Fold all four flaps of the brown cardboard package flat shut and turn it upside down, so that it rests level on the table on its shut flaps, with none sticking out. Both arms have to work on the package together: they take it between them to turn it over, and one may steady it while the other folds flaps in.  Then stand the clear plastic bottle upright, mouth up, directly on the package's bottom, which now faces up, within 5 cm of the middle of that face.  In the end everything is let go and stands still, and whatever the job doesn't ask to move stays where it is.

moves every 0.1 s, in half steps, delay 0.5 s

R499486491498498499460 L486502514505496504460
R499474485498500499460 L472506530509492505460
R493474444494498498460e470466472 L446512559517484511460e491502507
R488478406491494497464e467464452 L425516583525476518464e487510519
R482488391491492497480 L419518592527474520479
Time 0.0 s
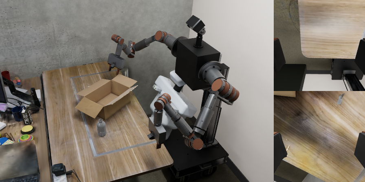C535 R451794743474596491418482554072e488778800 L531794530498600502463498593072e585773509

R479500382489490496500 L416518601528472521500
R480502380489490496500 L418516602529472519500
R479502377487490495500e488490421 L417516604531472520500
R481502382487490495500e491486424 L421516605531472520500
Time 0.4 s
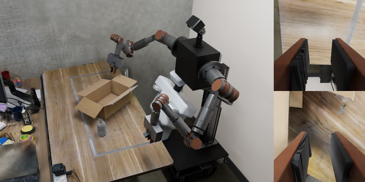C535 R450790734475596488416485552010e485774795 L521796539489599511454485587011e583775512

R481500382489492494500 L421516605530470522500
R484500386489492494500 L422516603530470522500
R484502386489492496500 L420516607530470522500
R482512421493494495500 L419516605531470520500
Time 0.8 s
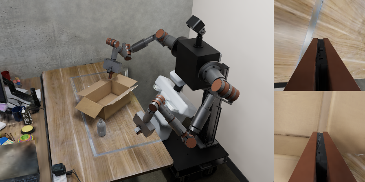C535 R446790708478595478412491546000e481773777 L502799559469591527440459569000e580784525

R480522450495496496500 L417518604533470521500
R473536488 L415516599532470522500
R470550519 L414518596530470522500
R469552527 L410518595530472522500
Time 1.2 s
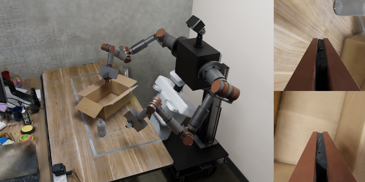C535 R441790683483593469409497540000e480770761 L483802580446576536436435540000e581796543

R464550534 L405518585528472521500e496492586
R457534537 L410516571525476518500e480480565
R453522542 L419524560519482513500
R450510543 L440510542511490506500
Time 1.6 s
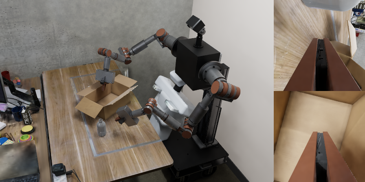C535 R436795673484592464407498537000e481769754 L463806600425555536443418506000e584804567

R453504540 L465506526e467478496
R462502533 L481494510e479492471
R473502526 L494494504
R486502514 L499496504
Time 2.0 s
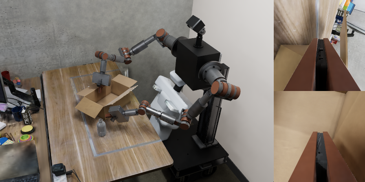C535 R427803679485592465407498537000e481771759 L443811616411536529457412478000e584803585

R495500507 L501496504
R499502504 L501496504
R499502504 L499496504
R501502504 Le499502491
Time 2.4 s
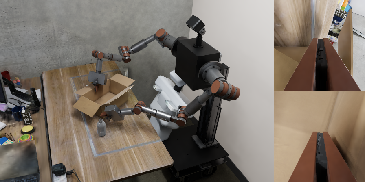C535 R419805686485593465407499537000e480769762 L437813621410535527458413474000e578799589

R501502504
hold
hold
hold
hold
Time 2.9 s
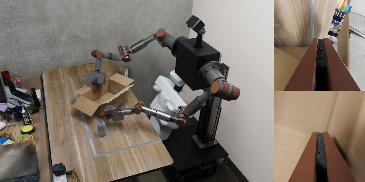C535 R418805687485593465407499537000e479768763 L437812621410535528458413474000e578799588

hold
hold
hold
R507482494
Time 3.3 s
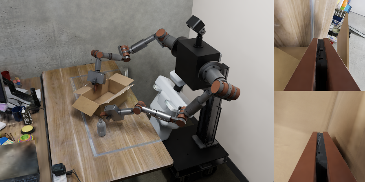C535 R418805688485593465407499537000e479768763 L437812621410535527459413475000e578799587

R512464490
R512442491499498502500 L482502504502498501500
R512424496497496503500 L461504509e463472484
R517438534490488511500 L439504516e439450486
R523460572482482519500 L425506519
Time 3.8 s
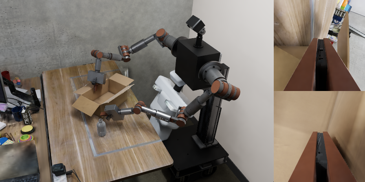C535 R418804688485593465407499538000e479768763 L437812621410535528458413474000e578798587

R527484608481480523500 L445490503
R531498624479478522500 L463460491
R532512633481478523500 L472442479489504502500
R533520629481478523500 L474424473480510503500e454456417
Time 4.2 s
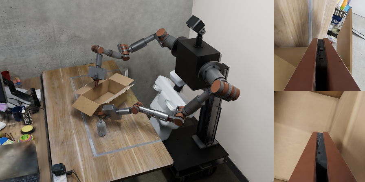C535 R421791687484591462406498535000e478765765 L431813623410534527459413473000e573794587

R542534630480476520500 L483418483460526505500e444432386
R545540627479476522500 L494418500438540507500
R554546620476474525500 L505424517435542510500
R563552613474474525500 L510430521438544511500
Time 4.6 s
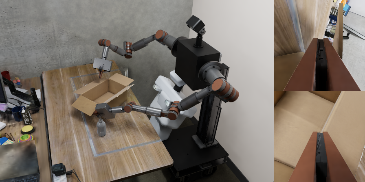C535 R427785709477580444403486520000e485775794 L420809623410535527459412475000e561782585

R575560591471472528500 L517444530440546512500
R586564574470470529500 L525456543439548514500e478436496
R586562534473474522500 L530464547441548515500e487456512
R577554500478478520500 L534476557446548514500
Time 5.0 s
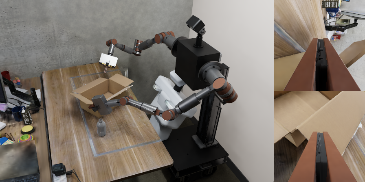C535 R435789735476563426405468504000e508785821 L417793621416542533461409515000e551768566

R549534482485486512500 L532488557447552517500
R520516475492496504500 L532500552447554517500
R506506483 L531512550449554517500e495496543
R502502494 L531522554451556518500e500512553
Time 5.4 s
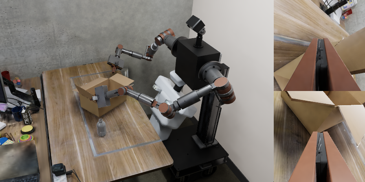C535 R452801752483541410416447492000e534800824 L422783629425552540485427567000e544750560

L530540552460548515500
L528550546465544513500
L517542530478528509500
L509530516490514505500e509536529
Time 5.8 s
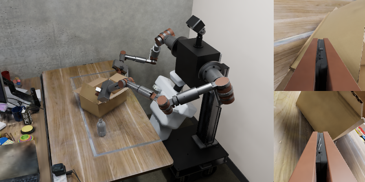C535 R461808749489531406421440490000e543806819 L429781641435561545526462589000e541741565

L505516508496506501500e508532520
L502506505
L500500500
hold
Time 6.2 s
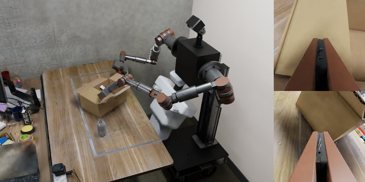C535 R461808749489530405421440490000e543806819 L435789651444568547559493581000e541743574

hold
R501500481500502500500 L500508500
R503500463500506500500 L500516500
R502500443500506500500 L500518500
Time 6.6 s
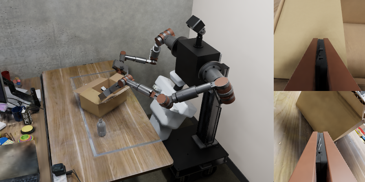C535 R461808749489530405421440490000e543806818 L436793652445569547562496578000e542747577

R496502430500506500500 L502516501e507522509
R496476454 L502512501e507522509
R500454483 L501508503
R496434492501498496500
R495422492501498492500
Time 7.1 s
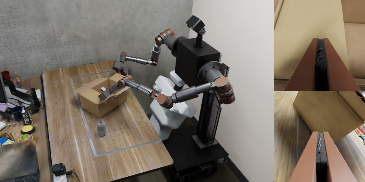C535 R461808744486531406421439492000e544808816 L436794652445569547562496579000e543748578

R484420479503496486500
R478426468504494478500
R468438454506494472500
R461450445508494467500
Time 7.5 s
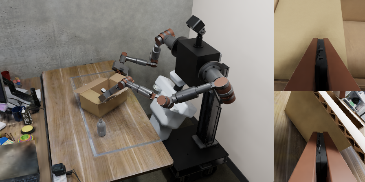C535 R461802735484531406420441494000e542809812 L436797652445569547562496579000e543750579

R455468437511494466500 L506484500
R453482432513494464500 L511468500
R455502432515494465500 L537442497501500504500
R456516435515494465500 L563422491502500507500
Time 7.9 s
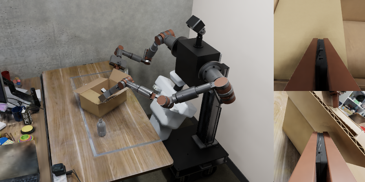C535 R457786730492535406412453490000e525802814 L436797652445569547562496579000e543750579

R461532443514496469500 L579420482503502510500e520550433
R469540452513498477500 L587426479503500510500e525556443
R481534470507498488500 L589448473504500512500
R490528481502500494500 L595464467505500515500
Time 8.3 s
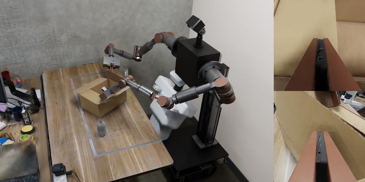C535 R448782716507543410403481483000e504791808 L439792652445569547562496579000e544752576

R495514492 L596506465505500515500
L592544465505500515500e577614464
L576562483505500510500e579612493
L556570497504500506500
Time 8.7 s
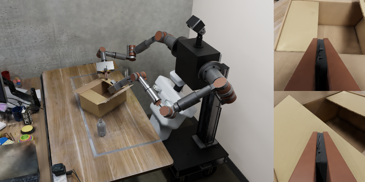C535 R441789706519549415402503480000e492784796 L456775649440564549562499578000e548761562

L528554506
L503538510e526536527
L497514508e514524526
hold
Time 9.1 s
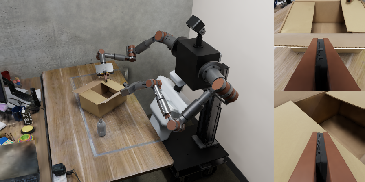C535 R440792704520550416402505480000e491784794 L476777642433555550562503579000e560779551

hold
hold
hold
R500506500 L485510507
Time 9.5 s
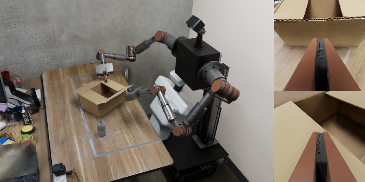C535 R440792704520550416402505480000e491784794 L481786643432553552562503578000e569790553

R500514500 L469518514
R502514501 L457526525
R502512501 L448530532e493504549
R500510500 L454496532e483492551
R500506500 L467462531
L459446536499500502500
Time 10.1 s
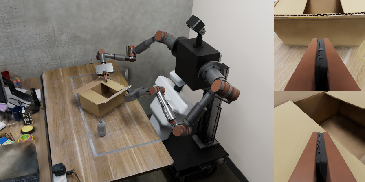C535 R440792704520550415402505480000e491784794 L478789644432553551562503578000e569791556

L450444543
L442460547497498503500
L438476554
R494486511498500499500 L439502556497498503500e465444543
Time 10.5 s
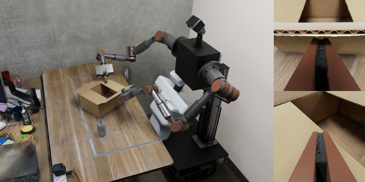C535 R440794704520549415402504480000e492785794 L469791650433553551562503578000e565789564

R488474521497502497500 L439520556e470446542
R479466556491510495500 L450536543497500503500
R473462590486518493500 L458550538497498503500
R478488611482522491500 L472548524
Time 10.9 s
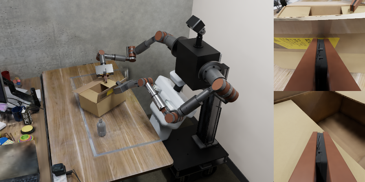C535 R440794704520549415402504480000e492785794 L458782660431553550561505579000e556778574

R486510619480524491500 L486534514e495488513
R491540612477526487500 L496518505e494490500
R494564604476526485500 L500502500
R487588582476528485500
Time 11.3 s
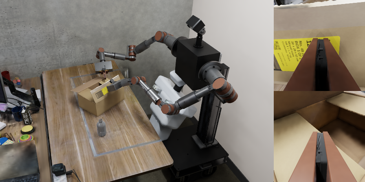C535 R436788712517544412401506484000e493785798 L445787670429552548560508579000e551769583

R479602558475530487500
R473586520479524488500
R468570488484518490500
R475538476489510494500
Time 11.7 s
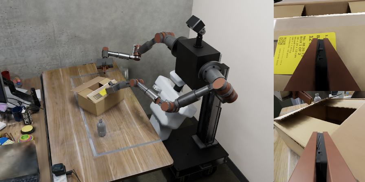C535 R433792736503528404401513501000e504791809 L443793674429552548560508580000e551768587

R487512472494502498500
R494502483
R498500495
hold
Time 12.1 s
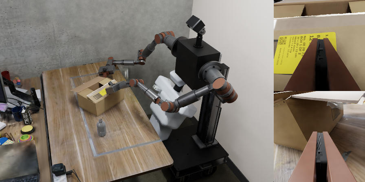C535 R428812746486512402404524517000e514800806 L443793673429552548560508580000e551768587

hold
hold
R487496484 L500508500
R472494471 L499514502
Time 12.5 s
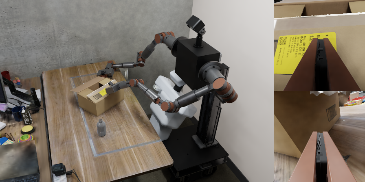C535 R425815742483509402405526518000e513801801 L443793673429552548560508580000e551768587

R466486466 L500514500
R462482465 L500512500
R468452488 L500510500
R475424510 L501506498
R484416509506496502500
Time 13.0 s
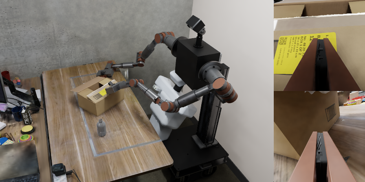C535 R423815740483509402405526518000e511800800 L442793673429552548560508580000e551768587

R492412497509490503500
R505416481512480509500
R514420467516474510500
R524432453520470514500
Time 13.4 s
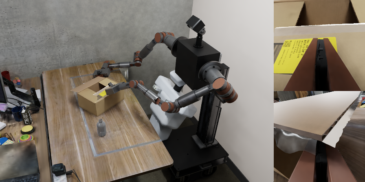C535 R417808735483509402405527518000e504797796 L442795673429552548560509580000e552769587

R532442441522464516500
R537458433521460518500
R539472427520458522500
R543498429520458522500
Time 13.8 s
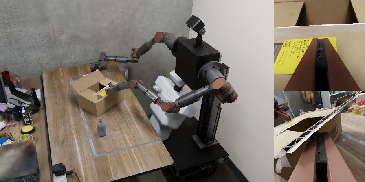C535 R417790733494516401403522509000e497789799 L442795673429552548560509580000e552769587

R543518429517458523500
R536536437514460520500
R528546446513464517500
R520540463509476512500
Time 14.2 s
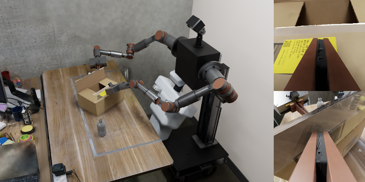C535 R425781720518533407402510484000e485776794 L442795673429552548560509580000e552769587

R509528480502490505500
R505516491
R500504500
hold
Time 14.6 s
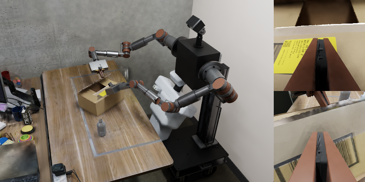C535 R433787707539549422411498455000e478768782 L442795673429552548560509580000e552769587

hold
R500508500
R500518500
R500518500
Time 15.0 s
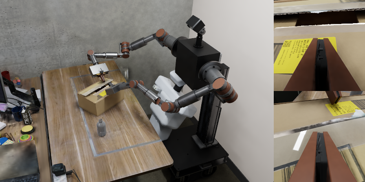C535 R435792703543552426415496447000e477766777 L442795673429552548560509580000e552769587

R500514500
R500510500
R500506500
hold
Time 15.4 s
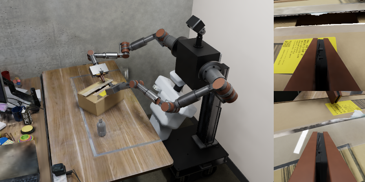C535 R435792703543552426415495447000e477766777 L442795673429552548560509580000e552769587

hold
R495488509499498504540
R491476518498498506540
R484462550494494517540 L510490497497500501540
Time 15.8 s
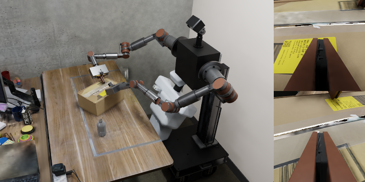C535 R435795703543552426415495447000e477766776 L442795673429552548560509580000e552769587

R476454583488490526532 L519478490497502503540
R482472600484488532519 L551476483493502508540
R490490609481488540500 L580478474486502514532
R489522588484488539500 L584504490483506517519
R489546560484486537500 L580534502480506518500
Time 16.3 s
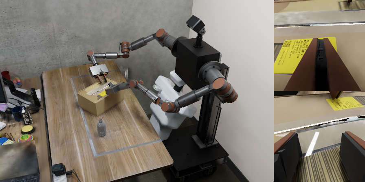C535 R434793706542553426416491446046e477766779 L443795673429552547560509580008e552770586

R478572520486488533500 L572564524478506520500e566582522
R466592489486490531500 L561580544477508523500e578584548
R464582472491492520500 L550588544484506515500
R467570462495496509500 L535572538487504512500
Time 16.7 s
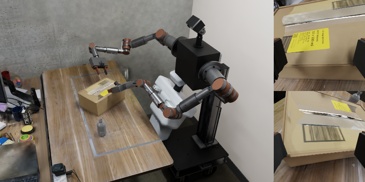C535 R430787726535553423429462441072e478765792 L455791669426550545560520577070e556778580

R480544467 L517552523492502505500e546532538
R493522478 L505530515e538524535
R497510490 L502516507
L501504503
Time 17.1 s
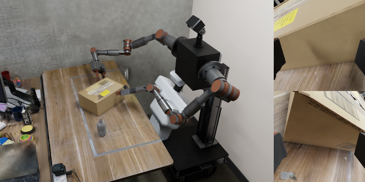C535 R425804730529554421447440440072e480767793 L469805675420545540559542569072e568792583

hold
hold
hold
R512498491 L493496514499498502500
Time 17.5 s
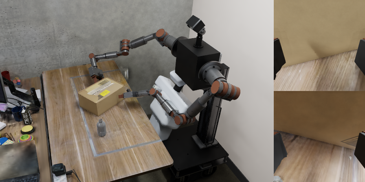C535 R421814725529553420449438441072e476763784 L472814679419544539558547566072e576798589

R524498486 L487494529
R526506488 L487494525
R518506492 L486496514
R513502494 L490498509e502496518
R508502495 L493500506e505498515
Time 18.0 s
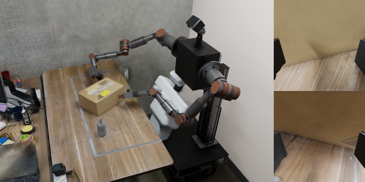C535 R421813724528553420450437441072e477763784 L472815680419544539558547567072e576798590

R503502497e501500498 L494500504
R505500498 L496500505
R505500498 L496500505
R506500496 L496500505
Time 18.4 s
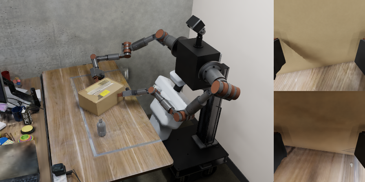C535 R425813721528553420449437441072e481771787 L469814684419544538557548567072e575796595

R505500498 L496502505
R503500497 L496500505
R503500497 L495500507
R503500497 L496502505
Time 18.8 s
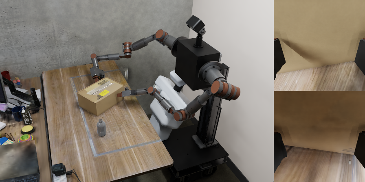C535 R424813721526554420449437441072e481772788 L469814684418544538557548567072e576796596

R503500497 L496502505
R503500497 L496500505
R505498498 L496502505
R505500498 L496502505
R500500500 L500500500
R500500500500500500500 L500500500500500500500
R492504504 L496504499
hold
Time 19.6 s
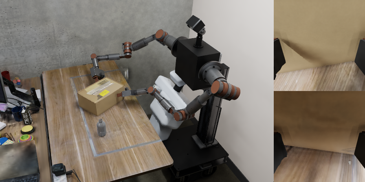C535 R425813721527553420449437441072e482772788 L469814684418544538557548567072e576796596

hold
hold
R502502501499500497500 L496496501502502501500
R504504501498498495500 L493494502502504501500
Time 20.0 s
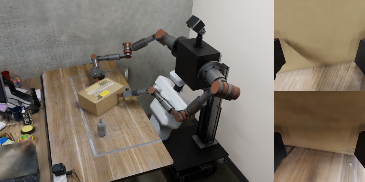C535 R425813720527553420449437441072e482772788 L470815683418544538557548567072e577797595

R504502499 L494496500
R503498497 L495498502
R504502499 L497498503
R503500499
R503500497 L499500502
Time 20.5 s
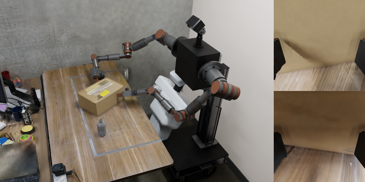C535 R425814721527553420449437441072e482772788 L469814684419543539557548567072e576796595

R503500497 L499500504
hold
hold
hold
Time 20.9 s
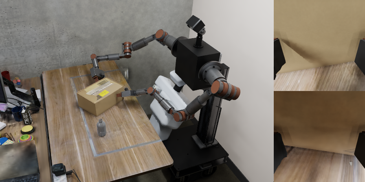C535 R425813721527553420449437441072e481772788 L468814683419543539557548567072e575796595

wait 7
R503494499 L497496501
R503490497 L499490502
R506482496 L502482501
R508476496500502500500 L504474499500504500500
R512470496 L508466496
R517468495501502498500 L508464495502504501500
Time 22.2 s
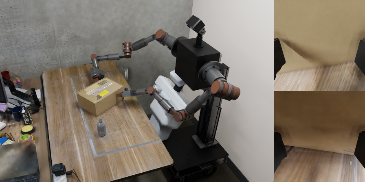C535 R425813721527554420449437441072e481772788 L468814683419544538557548567072e575796595

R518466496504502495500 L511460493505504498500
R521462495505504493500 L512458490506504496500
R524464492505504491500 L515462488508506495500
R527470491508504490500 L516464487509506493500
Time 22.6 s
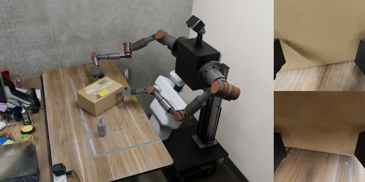C535 R425809720526554420449437442072e482773790 L468811682419545539558547566072e574795594

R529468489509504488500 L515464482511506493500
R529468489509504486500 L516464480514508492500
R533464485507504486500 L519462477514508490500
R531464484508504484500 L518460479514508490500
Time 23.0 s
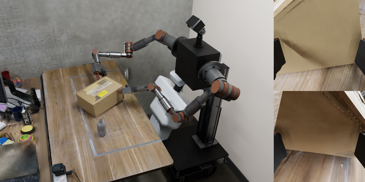C535 R429800719525555420445440441072e484774794 L471803680422546543561543566072e572795590

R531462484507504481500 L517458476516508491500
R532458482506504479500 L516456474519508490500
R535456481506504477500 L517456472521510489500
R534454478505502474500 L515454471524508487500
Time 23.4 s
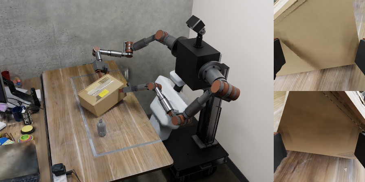C535 R435793717527558423438450440072e484774795 L475796676428547551568533566072e570794582

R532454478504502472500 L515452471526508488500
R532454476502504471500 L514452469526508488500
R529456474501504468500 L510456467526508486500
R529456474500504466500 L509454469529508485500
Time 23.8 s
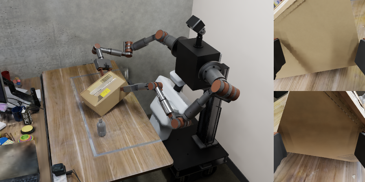C535 R442785714533557425429463440072e483773794 L479787671435545562574519564072e569793574

R527456474496506464500 L505456468531506486500
R524460475495508462500 L504458467531504486500
R522462476493508461500 L501462468531504486500
R500500500500500500500 L500500500500500500500
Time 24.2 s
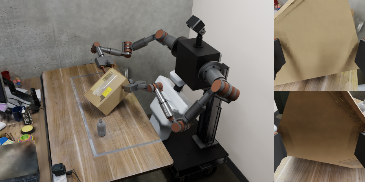C535 R448776710543551426421481442072e481771789 L483777665444537574580501560072e568792564

R500500500500500500500 L500500500500500500500
R509482499497506478500 L507486505518504492500
R499502504
L501504503
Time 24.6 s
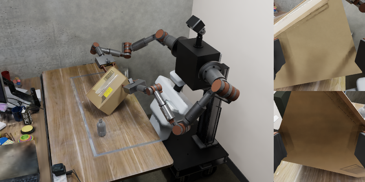C535 R452769707549541423417497445072e481772786 L484770660449529581581484557072e569791558

hold
hold
hold
hold
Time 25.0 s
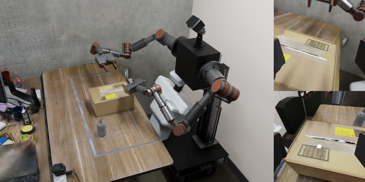C535 R452767707550538422416500446072e481772785 L484769661450526583581480555072e570792557

R494508511499500502500 L501506485495502502500
R490514522498502506500 L503512469492502505500
R484546515496508511500 L485544458481504517500
R481578506496510518500 L468576454470508525500
R482600498494514523500 L458596451461510530500
R484614492492516529500 L454602456457512537500
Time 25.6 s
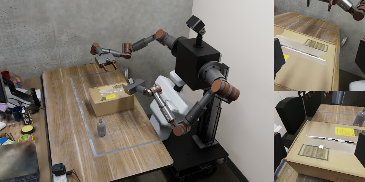C535 R452767707550538422416500446072e482773786 L485770661450526583581480555072e570792556

R484620498492516527500 L453606455457512537500
R482622504491516524500 L454606456457512535500
R488604493492512521500 L456594475464510527500
R495590483494510515500 L458584493473508520500e496512535
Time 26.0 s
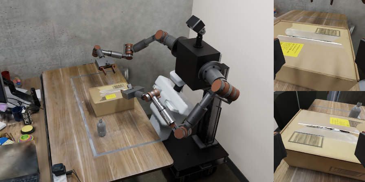C535 R448779709540540418413488452072e486778791 L480781652450533580585503552072e570789547

R501556481497506508500 L474552507484504513500e501522545
R506530483499502502500 L485526518493502506500
R503512491 L493512512
R501502496 L499502504e502506511
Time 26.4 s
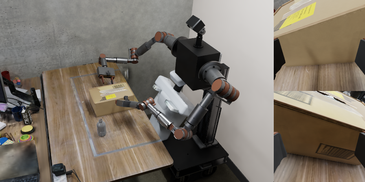C535 R442803709521541411413466464072e498791795 L470804643446544572583541537072e569785541

Le505508508
hold
hold
hold
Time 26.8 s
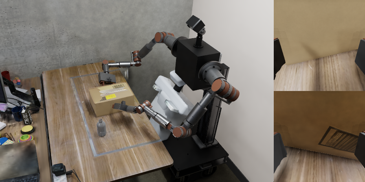C535 R442814705515540410414460468072e504797794 L465814644444547569580553529072e568787547

hold
hold
R503498491 L500500511
R507496481 L499502521
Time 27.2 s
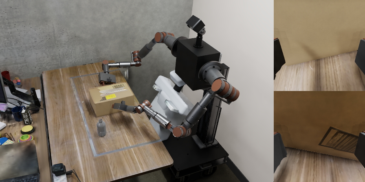C535 R442814705515540410414460468072e504797794 L464814644444547569580553529072e568787548

R506498483 L498502518
R504500489 L498500512e503510522
R503500492 L497500508e506512519
R502500494 L497500508
L499500504
R501500496 L501500504
R503500497 L501500504
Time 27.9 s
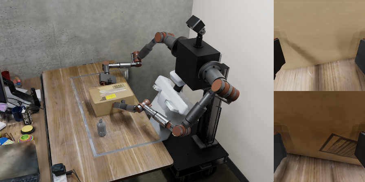C535 R444814702515540410414460468072e505797793 L464814647444546569580553529072e567788551

R503500497
L499500502
hold
hold
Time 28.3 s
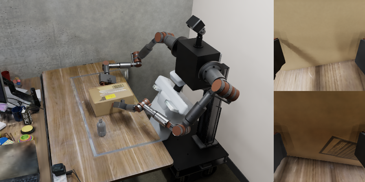C535 R443814702514540410414460469072e505798792 L463814648444546569580553529072e568789553

Le504506508
Le504506508
hold
hold
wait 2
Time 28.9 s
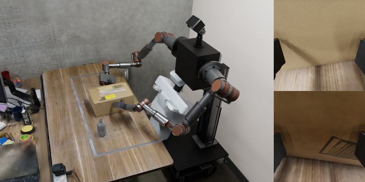C535 R443814701514541410414460469072e505798792 L463814648444547568580553529072e568789554

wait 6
R501496498 L501496503
R501492498 L501492503
R503488499 L503488503
R504484499 L504486501
R504482501 L503482503
R502482501 L503480503
R502478501 L505478504500500500500
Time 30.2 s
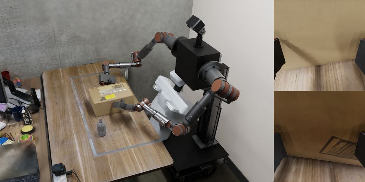C535 R443814701514541410414460469072e505798792 L463814648444547568580553529072e568790554

R504476501501500498500 L505476504501500498500
R504476501502500494500 L505476504501500496500
R504476501502498494500 L505476504502500494500
R506478502502498494500 L505478504502500494500
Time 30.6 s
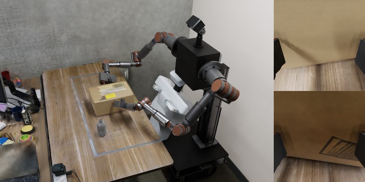C535 R444811701514541410414461469072e504797793 L464812648444548568580552530072e568789554

R504480501502500494500 L507480505502500494500
R504484501503500492500 L507484505505500493500
R506484502503498491500 L507482505505500493500
R506482502502498488500 L507482505503500491500
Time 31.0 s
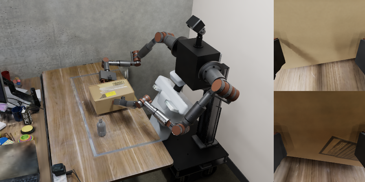C535 R445806702515542410413463468072e503796794 L465807648445549568581549531072e567788554

R504482501502500488500 L507482505505500491500
R506482502504498489500 L507480505505500491500
R506480502503498486500 L509480503507500488500
R504478499502500488500 L508478503506500489500
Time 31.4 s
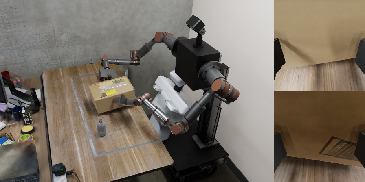C535 R446803702518542411411469467072e501794794 L466803649447550569584544533072e565787554

R506480500505498487500 L508478503506500489500
R506480502504498484500 L508478503509500486500
R504478499503500486500 L508478503509500486500
R506478500504498484500 L506478502509500486500
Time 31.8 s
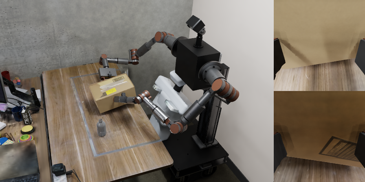C535 R447799703523543413409478465072e498791793 L468800650451551571587535535072e564785554

R506478500502498482500 L508476503509500486500
R505478498502500484500 L508476501509500486500
R505478498504498482500 L506478500510500484500
R505480498504498482500 L504480499512498485500
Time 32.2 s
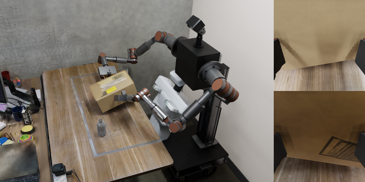C535 R448795703529542414408489464072e495789792 L470795650456552574590524536072e562782554

R503480497502500484500 L506480500511498487500
R503482497502500484500 L507482498511500487500
R503486497501500485500 L503484497510500489500
R503488497502500488500 L503488499508498490500
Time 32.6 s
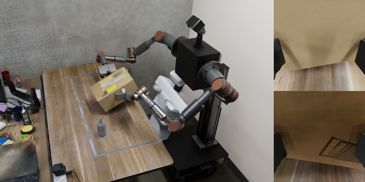C535 R450790703535540416407503463072e492786791 L472791650462551577592511538072e560780554

R503490497502500488500 L504490499508498490500
R501492498502500490500 L503490499507500492500
R501494498500500494500 L501492498504500495500
R501494498 L500496500
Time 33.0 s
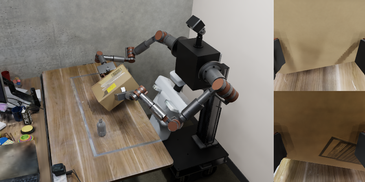C535 R451786703541537417409516462072e490784788 L473787650467548581592498539072e560779553

R501498498501500496500 L500498500503500497500
R500498500
hold
hold
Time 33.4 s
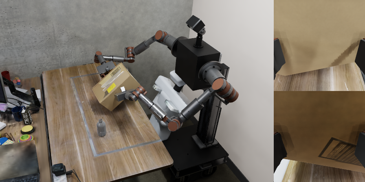C535 R451785702544535417410523463072e489783787 L474785650469546583592491539072e559779553

hold
hold
R503500499 L500498500
R503498499499500496500 L503496499503500497500
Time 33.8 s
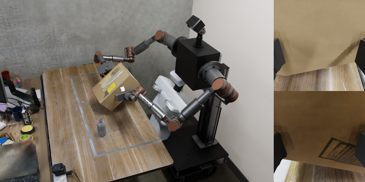C535 R451784702544534417411525463072e488782786 L474785650470545584591489539072e559779553

R501496498500500494500 L503496499504498495500
R501494496501500492500 L501494498505498493500
R501492498502500490500 L503492499507500492500
R503490497502500488500 L503490499510498491500
R504490495501500485500 L501490496510498489500
R502490494502500484500 L504490495512498485500
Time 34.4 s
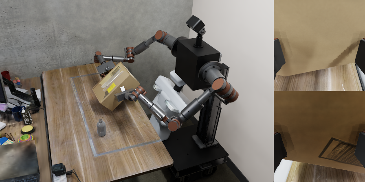C535 R452784702545533417411527463072e488782786 L474784650470544584591487539072e559779553

R502490494502502484500 L504490495514498486500
R502490494502502484500 L501492496514496486500
R502494494502502482500 L501494496512496485500
R502494494502502482500 L504494495514496486500
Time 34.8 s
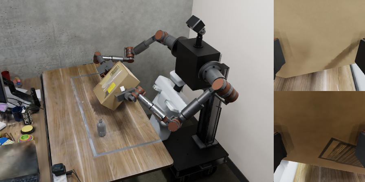C535 R452782702548531417414535464072e487782784 L474782649472541587590479539072e560779553

R504494495502502482500 L504494495514496486500
R504494495502502482500 L501496496514496486500
R501496496501502481500 L501496496514496486500
R501498496502504482500 L503498497514496486500
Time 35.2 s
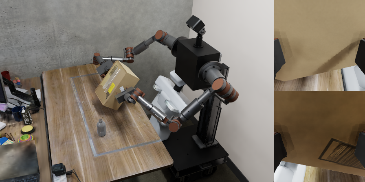C535 R453780701550526417419547465072e487781782 L475780649474536590586467538072e561780553

R502498494502504482500 L503498497514496486500
R501498496502504482500 L501500496514496486500
R501500496502504482500 L501500496514494486500
R503502497502504482500 L501500496514494484500
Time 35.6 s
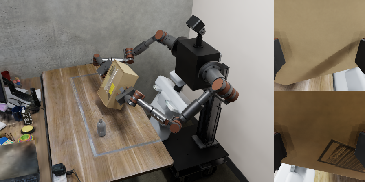C535 R453779699552520417426559467072e487782780 L476779648475529592581454537072e562783554

R503502497503504480500 L503502497514494484500
R501500496503504480500 L501500496514494486500
R501500496502504482500 L501502496514494486500
R501500496504506482500 L501502498514494484500
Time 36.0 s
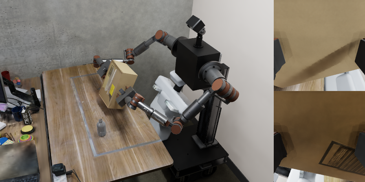C535 R453777698552514415434569471072e488783779 L476778647474522594574442534072e565785554

R501500496504506482500 L501502498514494484500
R501502498502506482500 L501500496514492486500
R501502498505506481500 L501502496512492485500
R501502496505506481500 L501504498512494485500
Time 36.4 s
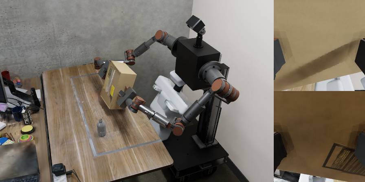C535 R453778697550508414444579475072e490785779 L477779647472515595565431530072e568789555

R501502496504506482500 L499502497513494483500
R499502497504506482500 L499502497513492483500
R499502497505506481500 L499500497512492485500
R501502498506506483500 L499502497512494485500
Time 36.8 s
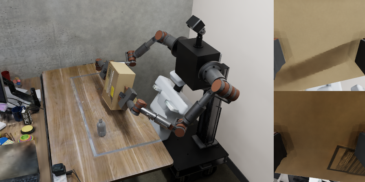C535 R454777697547504412455587480072e492788779 L477779646468509594555421526072e572793556

R501502498506506485500 L499502497512494485500
R499502497506506485500e514514497 L501502498509494486500
R499502497505506487500e513512494 L501500498509494488500
R501500498503504491500 L498500499505496491500
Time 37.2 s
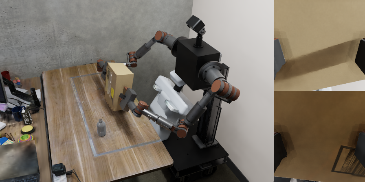C535 R454778696543501410467593485072e495791780 L477779646464504593544413521072e575796558

R500500500503504491500 L498502499505496491500
R500500500503502492500 L499502497505496493500
R501502498502502494500 L501502498504498495500
hold
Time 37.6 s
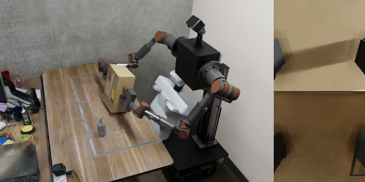C535 R453777695539499408478597490072e498794781 L476779645460501591533407515072e578799559

hold
hold
hold
hold
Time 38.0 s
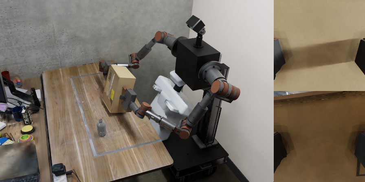C535 R453778695536499407484598493072e499795781 L476779645457500590528405513072e579800559

hold
L499500502
R501500498
L499500502
R501500498 L499500504
R501500496
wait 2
L499500502
hold
Le499498491
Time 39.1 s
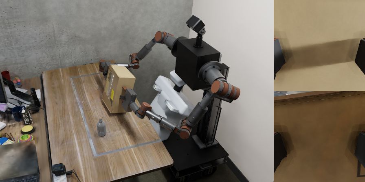C535 R453778694535499406485599493072e500795781 L476779645456499590527404512072e580800560

Le499498491
hold
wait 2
R503498499 L501498503
R503496499 L501496503
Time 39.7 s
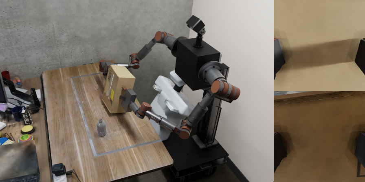C535 R452778694535499406485599493072e500795781 L476779645456499590526404512072e580800559

R501492498 L501492503
R501490498 L499490502
R500488500501500496500 L499486502501500498500
R498484499502500494500 L499484502
R499484497502500494500 L498484499501500496500
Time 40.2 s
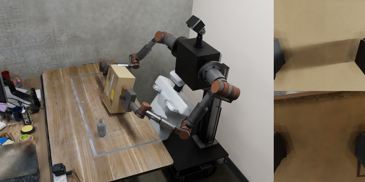C535 R453778694535499406485599493072e500796781 L476779645456499590526404512072e579800559

R499486497503500492500 L496486499502500494500
R497486497503500492500 L496488499503500492500
R495488496505500491500 L494490498503500492500
R495494496505502491500 L494492498505500491500
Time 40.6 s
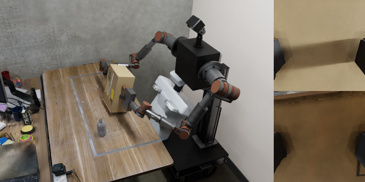C535 R453776695535499406487599494072e500795781 L475777645456499590525404511072e579799558

R495498496504502489500 L494496498505500491500
R493500495504500489500 L492500497504500489500
R494500493506502489500 L491500497504500489500
R494500493507502488500 L491500497507500488500
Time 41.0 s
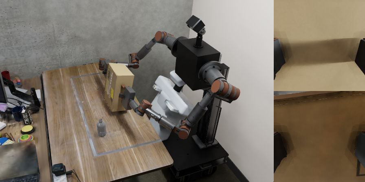C535 R452773694535499406492600496072e499795781 L474774644456500590519402509072e577798557

R493502495506502485500 L491500497507500488500
R491502495506504485500 L489502496507498486500
R492502493507504486500 L489502496507498486500
R492504493507504486500 L491502497506498485500
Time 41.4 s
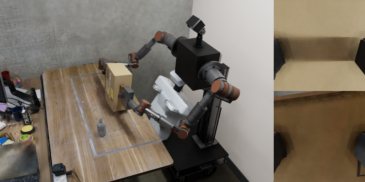C535 R451772693534500406500600500072e498794781 L473773643455500589512401506072e576797557

R492504493508504484500 L489502496506498483500
R492504493508504484500 L489504496509498482500
R492502493508504484500 L489502494509496482500
R492504493509504482500 L491502495507496481500
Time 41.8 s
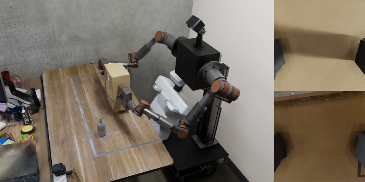C535 R449773692532501405512599505072e497793781 L471774642455500589501400501072e575796557

R492504493511506483500 L489504496507496481500
R494504493511506483500 L489506496507496481500
R494506493511506483500 L491504495505496481500
R494506493511506483500 L491504495505496481500
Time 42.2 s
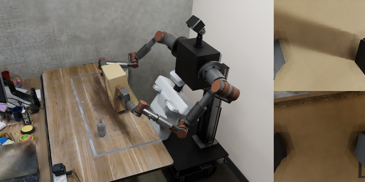C535 R447774691529503404524596510072e497793781 L468774641453501588488401495072e574796557

R494506493511506481500 L491506497508496479500
R494506493511508481500 L491508495506494479500
R496508492511508481500 L491506495506494479500
R496512492511506481500 L493508495506496479500
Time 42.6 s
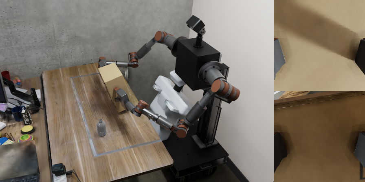C535 R445775689525507403538591516072e497793782 L466776639450504587474404489072e574795557

R496512494511506481500 L493512495504496478500
R498512495513506481500 L493514495504494478500
R498514495513506481500 L495514496504494478500
R498516495513506481500 L497516497504496478500
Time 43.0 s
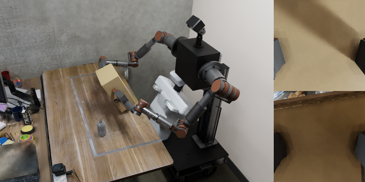C535 R444776688520512403552583521072e497793784 L464777638448508585459410483072e573795556

R499518496513506481500 L496516494504496478500
R499520496513506481500e499502496 L498518495505496476500
R502520494513506481500e500500494 L498520495505496476500
R502520494513504481500 L498520495504496478500
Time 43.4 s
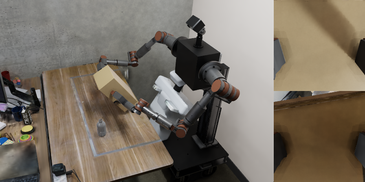C535 R443779687518518403565572525072e497792785 L462780636446514583445419478072e573794556

R502524494513504481500 L499522496504496478500
R502524494511504481500 L501522496504496478500
R503524497511504481500 L501524496502498477500
R503526497513504483500 L501526498502498477500
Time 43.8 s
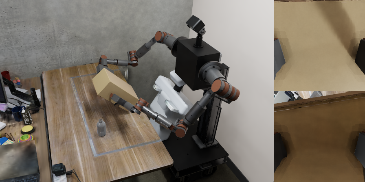C535 R442784686516526405576559529072e496792785 L462784635446521582433430474072e572793556

R504528495513504483500 L501524498504498478500
R504526495511504483500 L501524496504498478500
R506526496511502483500 L501526496504498478500
R506526496511502483500 L503526499505498481500
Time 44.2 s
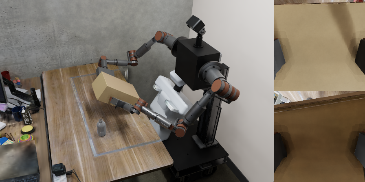C535 R443789685517532407584544531072e495791785 L462790633448529581423443471072e571792555

R505526498509502482500 L503524499505500481500
R505526498508502484500 L503524499503500480500
R504526495508502484500 L503524499502498482500
R506526496508500484500 L503524499504500484500
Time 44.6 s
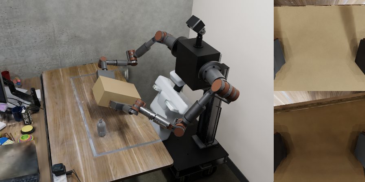C535 R444795685519538410590530532072e495790785 L462796632453536580415457469072e569791555

R505522498507500486500 L502524501506500485500
R503522497507502488500 L502524501504500484500
R505524498505502487500 L503524499504500484500
R505524498505500487500 L502522501505498487500
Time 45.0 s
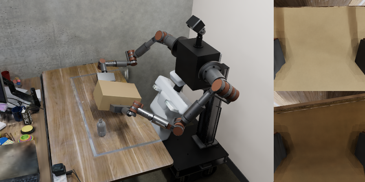C535 R445801684523542412593516532072e494789783 L463802632458540581410470468072e568789555

R503524497505500487500 L502522501505498487500
R503522497504500489500 L502522501503500486500
R503520497503500491500 L502520501502500488500
R503518499503500491500 L501518503503500491500
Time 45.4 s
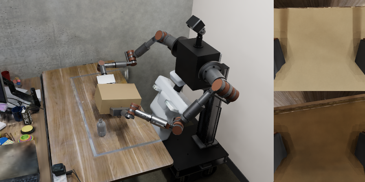C535 R446807684527544414595505532072e493789781 L464807631463543582407481468072e566788556

R503518499503500492500 L499516502503500492500
R501516498502500494500 L499514502503500492500
R501512498502500494500 L501512503503500492500
R501506498 L499506502
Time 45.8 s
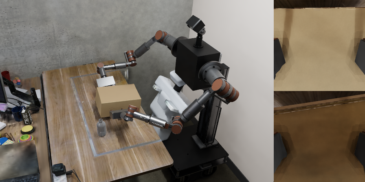C535 R446812684531544416595495532072e492788779 L465813631467544583406491467072e565786557

hold
hold
hold
hold
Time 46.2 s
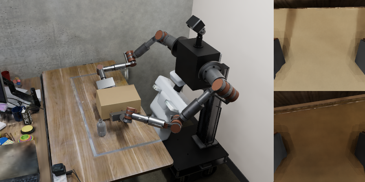C535 R447816684533544417594489532072e492788777 L465816631469545584406497467072e564785558

hold
R501506498499500497500 L499502502
R503514499498500495500 L499506502499498496500
R503512499 L502506501498498495500
R501510498499502497500 L501504503499500496500
R501508498497500497500
R501506498 L499500502
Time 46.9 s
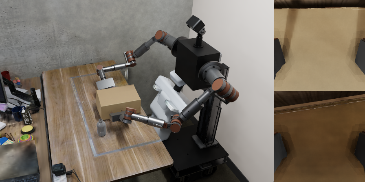C535 R447817684534544417594488532072e492788777 L465817631470545584405498467072e563785558

R497500509 L504500489
R492498523 L506500477
R494500517 L504502484
R498500506 L502502494
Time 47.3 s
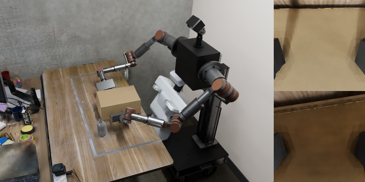C535 R447819684535542416594487532072e492788776 L465818631471546584406500467072e563784558

hold
hold
hold
hold
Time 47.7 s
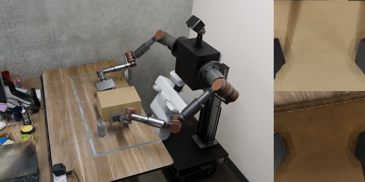C535 R447819685535541416593486532072e492788776 L465817629471545584406500467072e563784557

R494496521 L502490482498498499490
R489492543 L505482463498494499490
R489470560 L500462430500488500500
R493448570 L495440402500484500500
R499454551 L487432391500480500500
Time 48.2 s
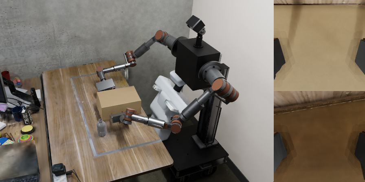C535 R446819685535541416594486532072e492787777 L465817629470545584406500467072e564785556

R502468529 L481432389502478501500
R503482514 L467438388499478502500
R501496504 L453444391499478502500
L435464416499482502500
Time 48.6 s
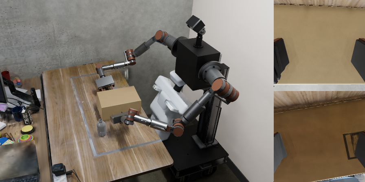C535 R444813695535541416593486533072e491786782 L466811618466546582408501461064e567786549

L421482437500486500500
L444490460500492500500
L467484473e474466507
L486490486
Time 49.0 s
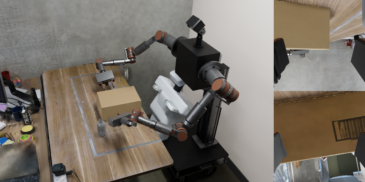C535 R445807701535541416594487533072e491785788 L460797595453545576415501447064e569783538

L497498497
hold
hold
hold
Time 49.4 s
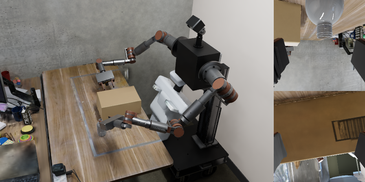C535 R445807701535541416594487533072e491785788 L447793582446545571420500439064e563774536

L493508512500500500486
L486516527500500500486
L476522542500502500495
L467528550
L472520541
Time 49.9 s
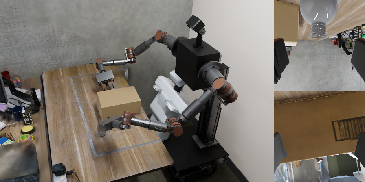C535 R445807701535541416594487533072e491785788 L446793580446545571421500439064e562772537

L484514526
L493506514502500501468
L499502504503500499468
L500500500500500500487
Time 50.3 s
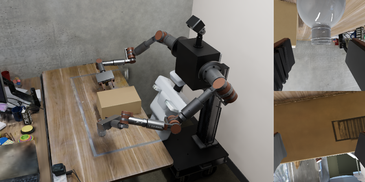C535 R445807701535541416594487533072e491785788 L442797587446545571420500440052e559771541

L499498502500500500494
L500500500500500500494
L498498499500500500494
L500502500500500500504
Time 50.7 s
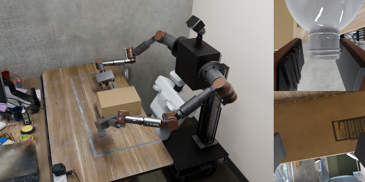C535 R445807701535541416594487533072e491785788 L439799592446545572420500440029e556768546

hold
hold
hold
hold
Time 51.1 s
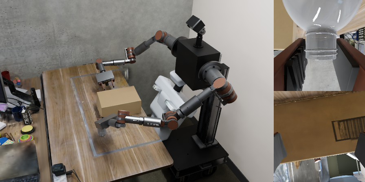C535 R445807701535541416594487533072e491785788 L439799592446545572420501440026e555768546

L500482500
L499464502
L503432510
L505406515
L511402529
L516402544
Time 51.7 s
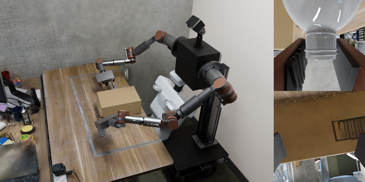C535 R445807701535541416594487533072e491785788 L439798592446545572420501440026e555768546

L522412563497502501500
L527424578497504501500
L532444588500506500500
L533454595500506500500
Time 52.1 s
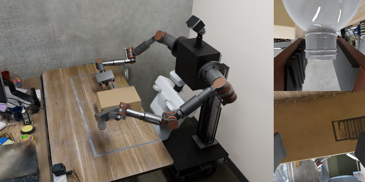C535 R445807701535541416594487533072e491785788 L440783595446545572420501440026e555766545

L536466600500506500500e492514557
L539474604499508502500e493518566
L538482606502508501500
L537488607502506501500
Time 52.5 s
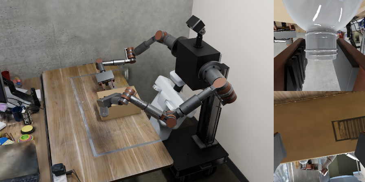C535 R445807701535541416594487533072e491785788 L445765609447545572419501441026e553764547

L537496607500506500500
L539502608500506500500
L537512597e508522571
L532520586500504500500e512524571
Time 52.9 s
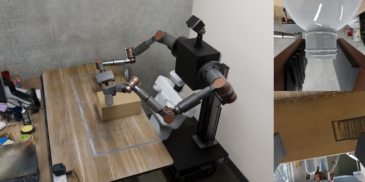C535 R445807701535541416594487533072e491785788 L453757631451545575417500445026e551766558

L520520556
L511522528
L505514510
L501504503
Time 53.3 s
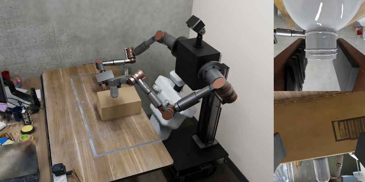C535 R445807701535541416594487533072e491785788 L460757653453545576415500448026e551769570

hold
hold
L500506500
L500512500
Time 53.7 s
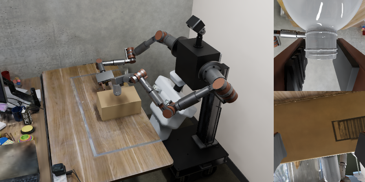C535 R445807701535541416594487533072e491785788 L464761663455545577414500449026e554773578

L500512500
L500512500
L500510500
L500506500
hold
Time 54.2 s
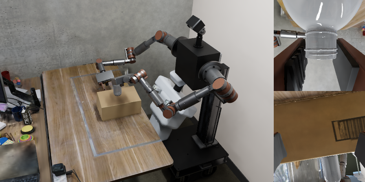C535 R445807701535541416594487533072e491785788 L464762663455545577414500449026e554774578

hold
hold
hold
L500500500500500500530
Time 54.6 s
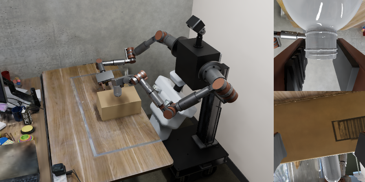C535 R445807701535541416594487533072e491785788 L464764664455545577414500449026e555775578

L500500500500500500530
L500500500500500500513
hold
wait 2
L509496486
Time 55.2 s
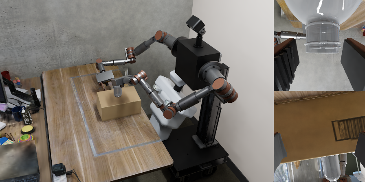C535 R445807701535541416594487533072e491785788 L464764664455545577414500449049e555775578

L516490474
L526480452
L536474432
L537472428e514520480
L533476433e514518492
L523480455
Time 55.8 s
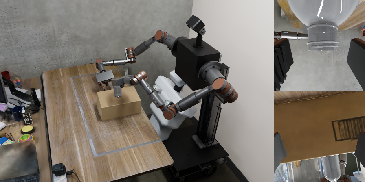C535 R445807701535541416594487533072e491785788 L466763662455545577414500450055e555776577

L514488473
L507494488
Le502502513
Le501502515
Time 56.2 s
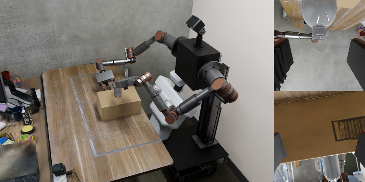C535 R445807701535541416594487533072e491785788 L473758648455545577414500449055e557779571

hold
hold
hold
hold
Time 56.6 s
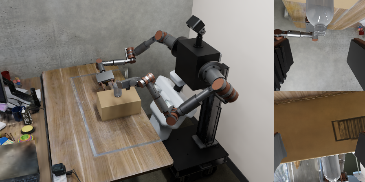C535 R445807701535541416594487533072e491785788 L476756643455545577414500449055e558780569

hold
hold
hold
hold
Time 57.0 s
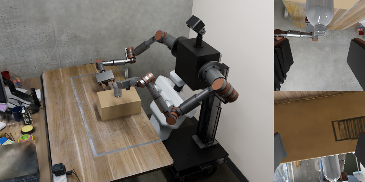C535 R445807701535541416594487533072e491785788 L476756643455545577414500449055e559781571

hold
hold
hold
hold
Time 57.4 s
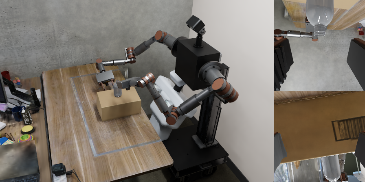C535 R445807701535541416594487533072e491785788 L476756643455545577414500449055e559781571

hold
hold
hold
hold
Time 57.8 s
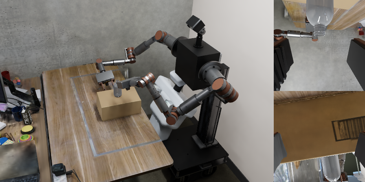C535 R445807701535541416594487533072e491785788 L476756643455545577414500449055e559781571

done
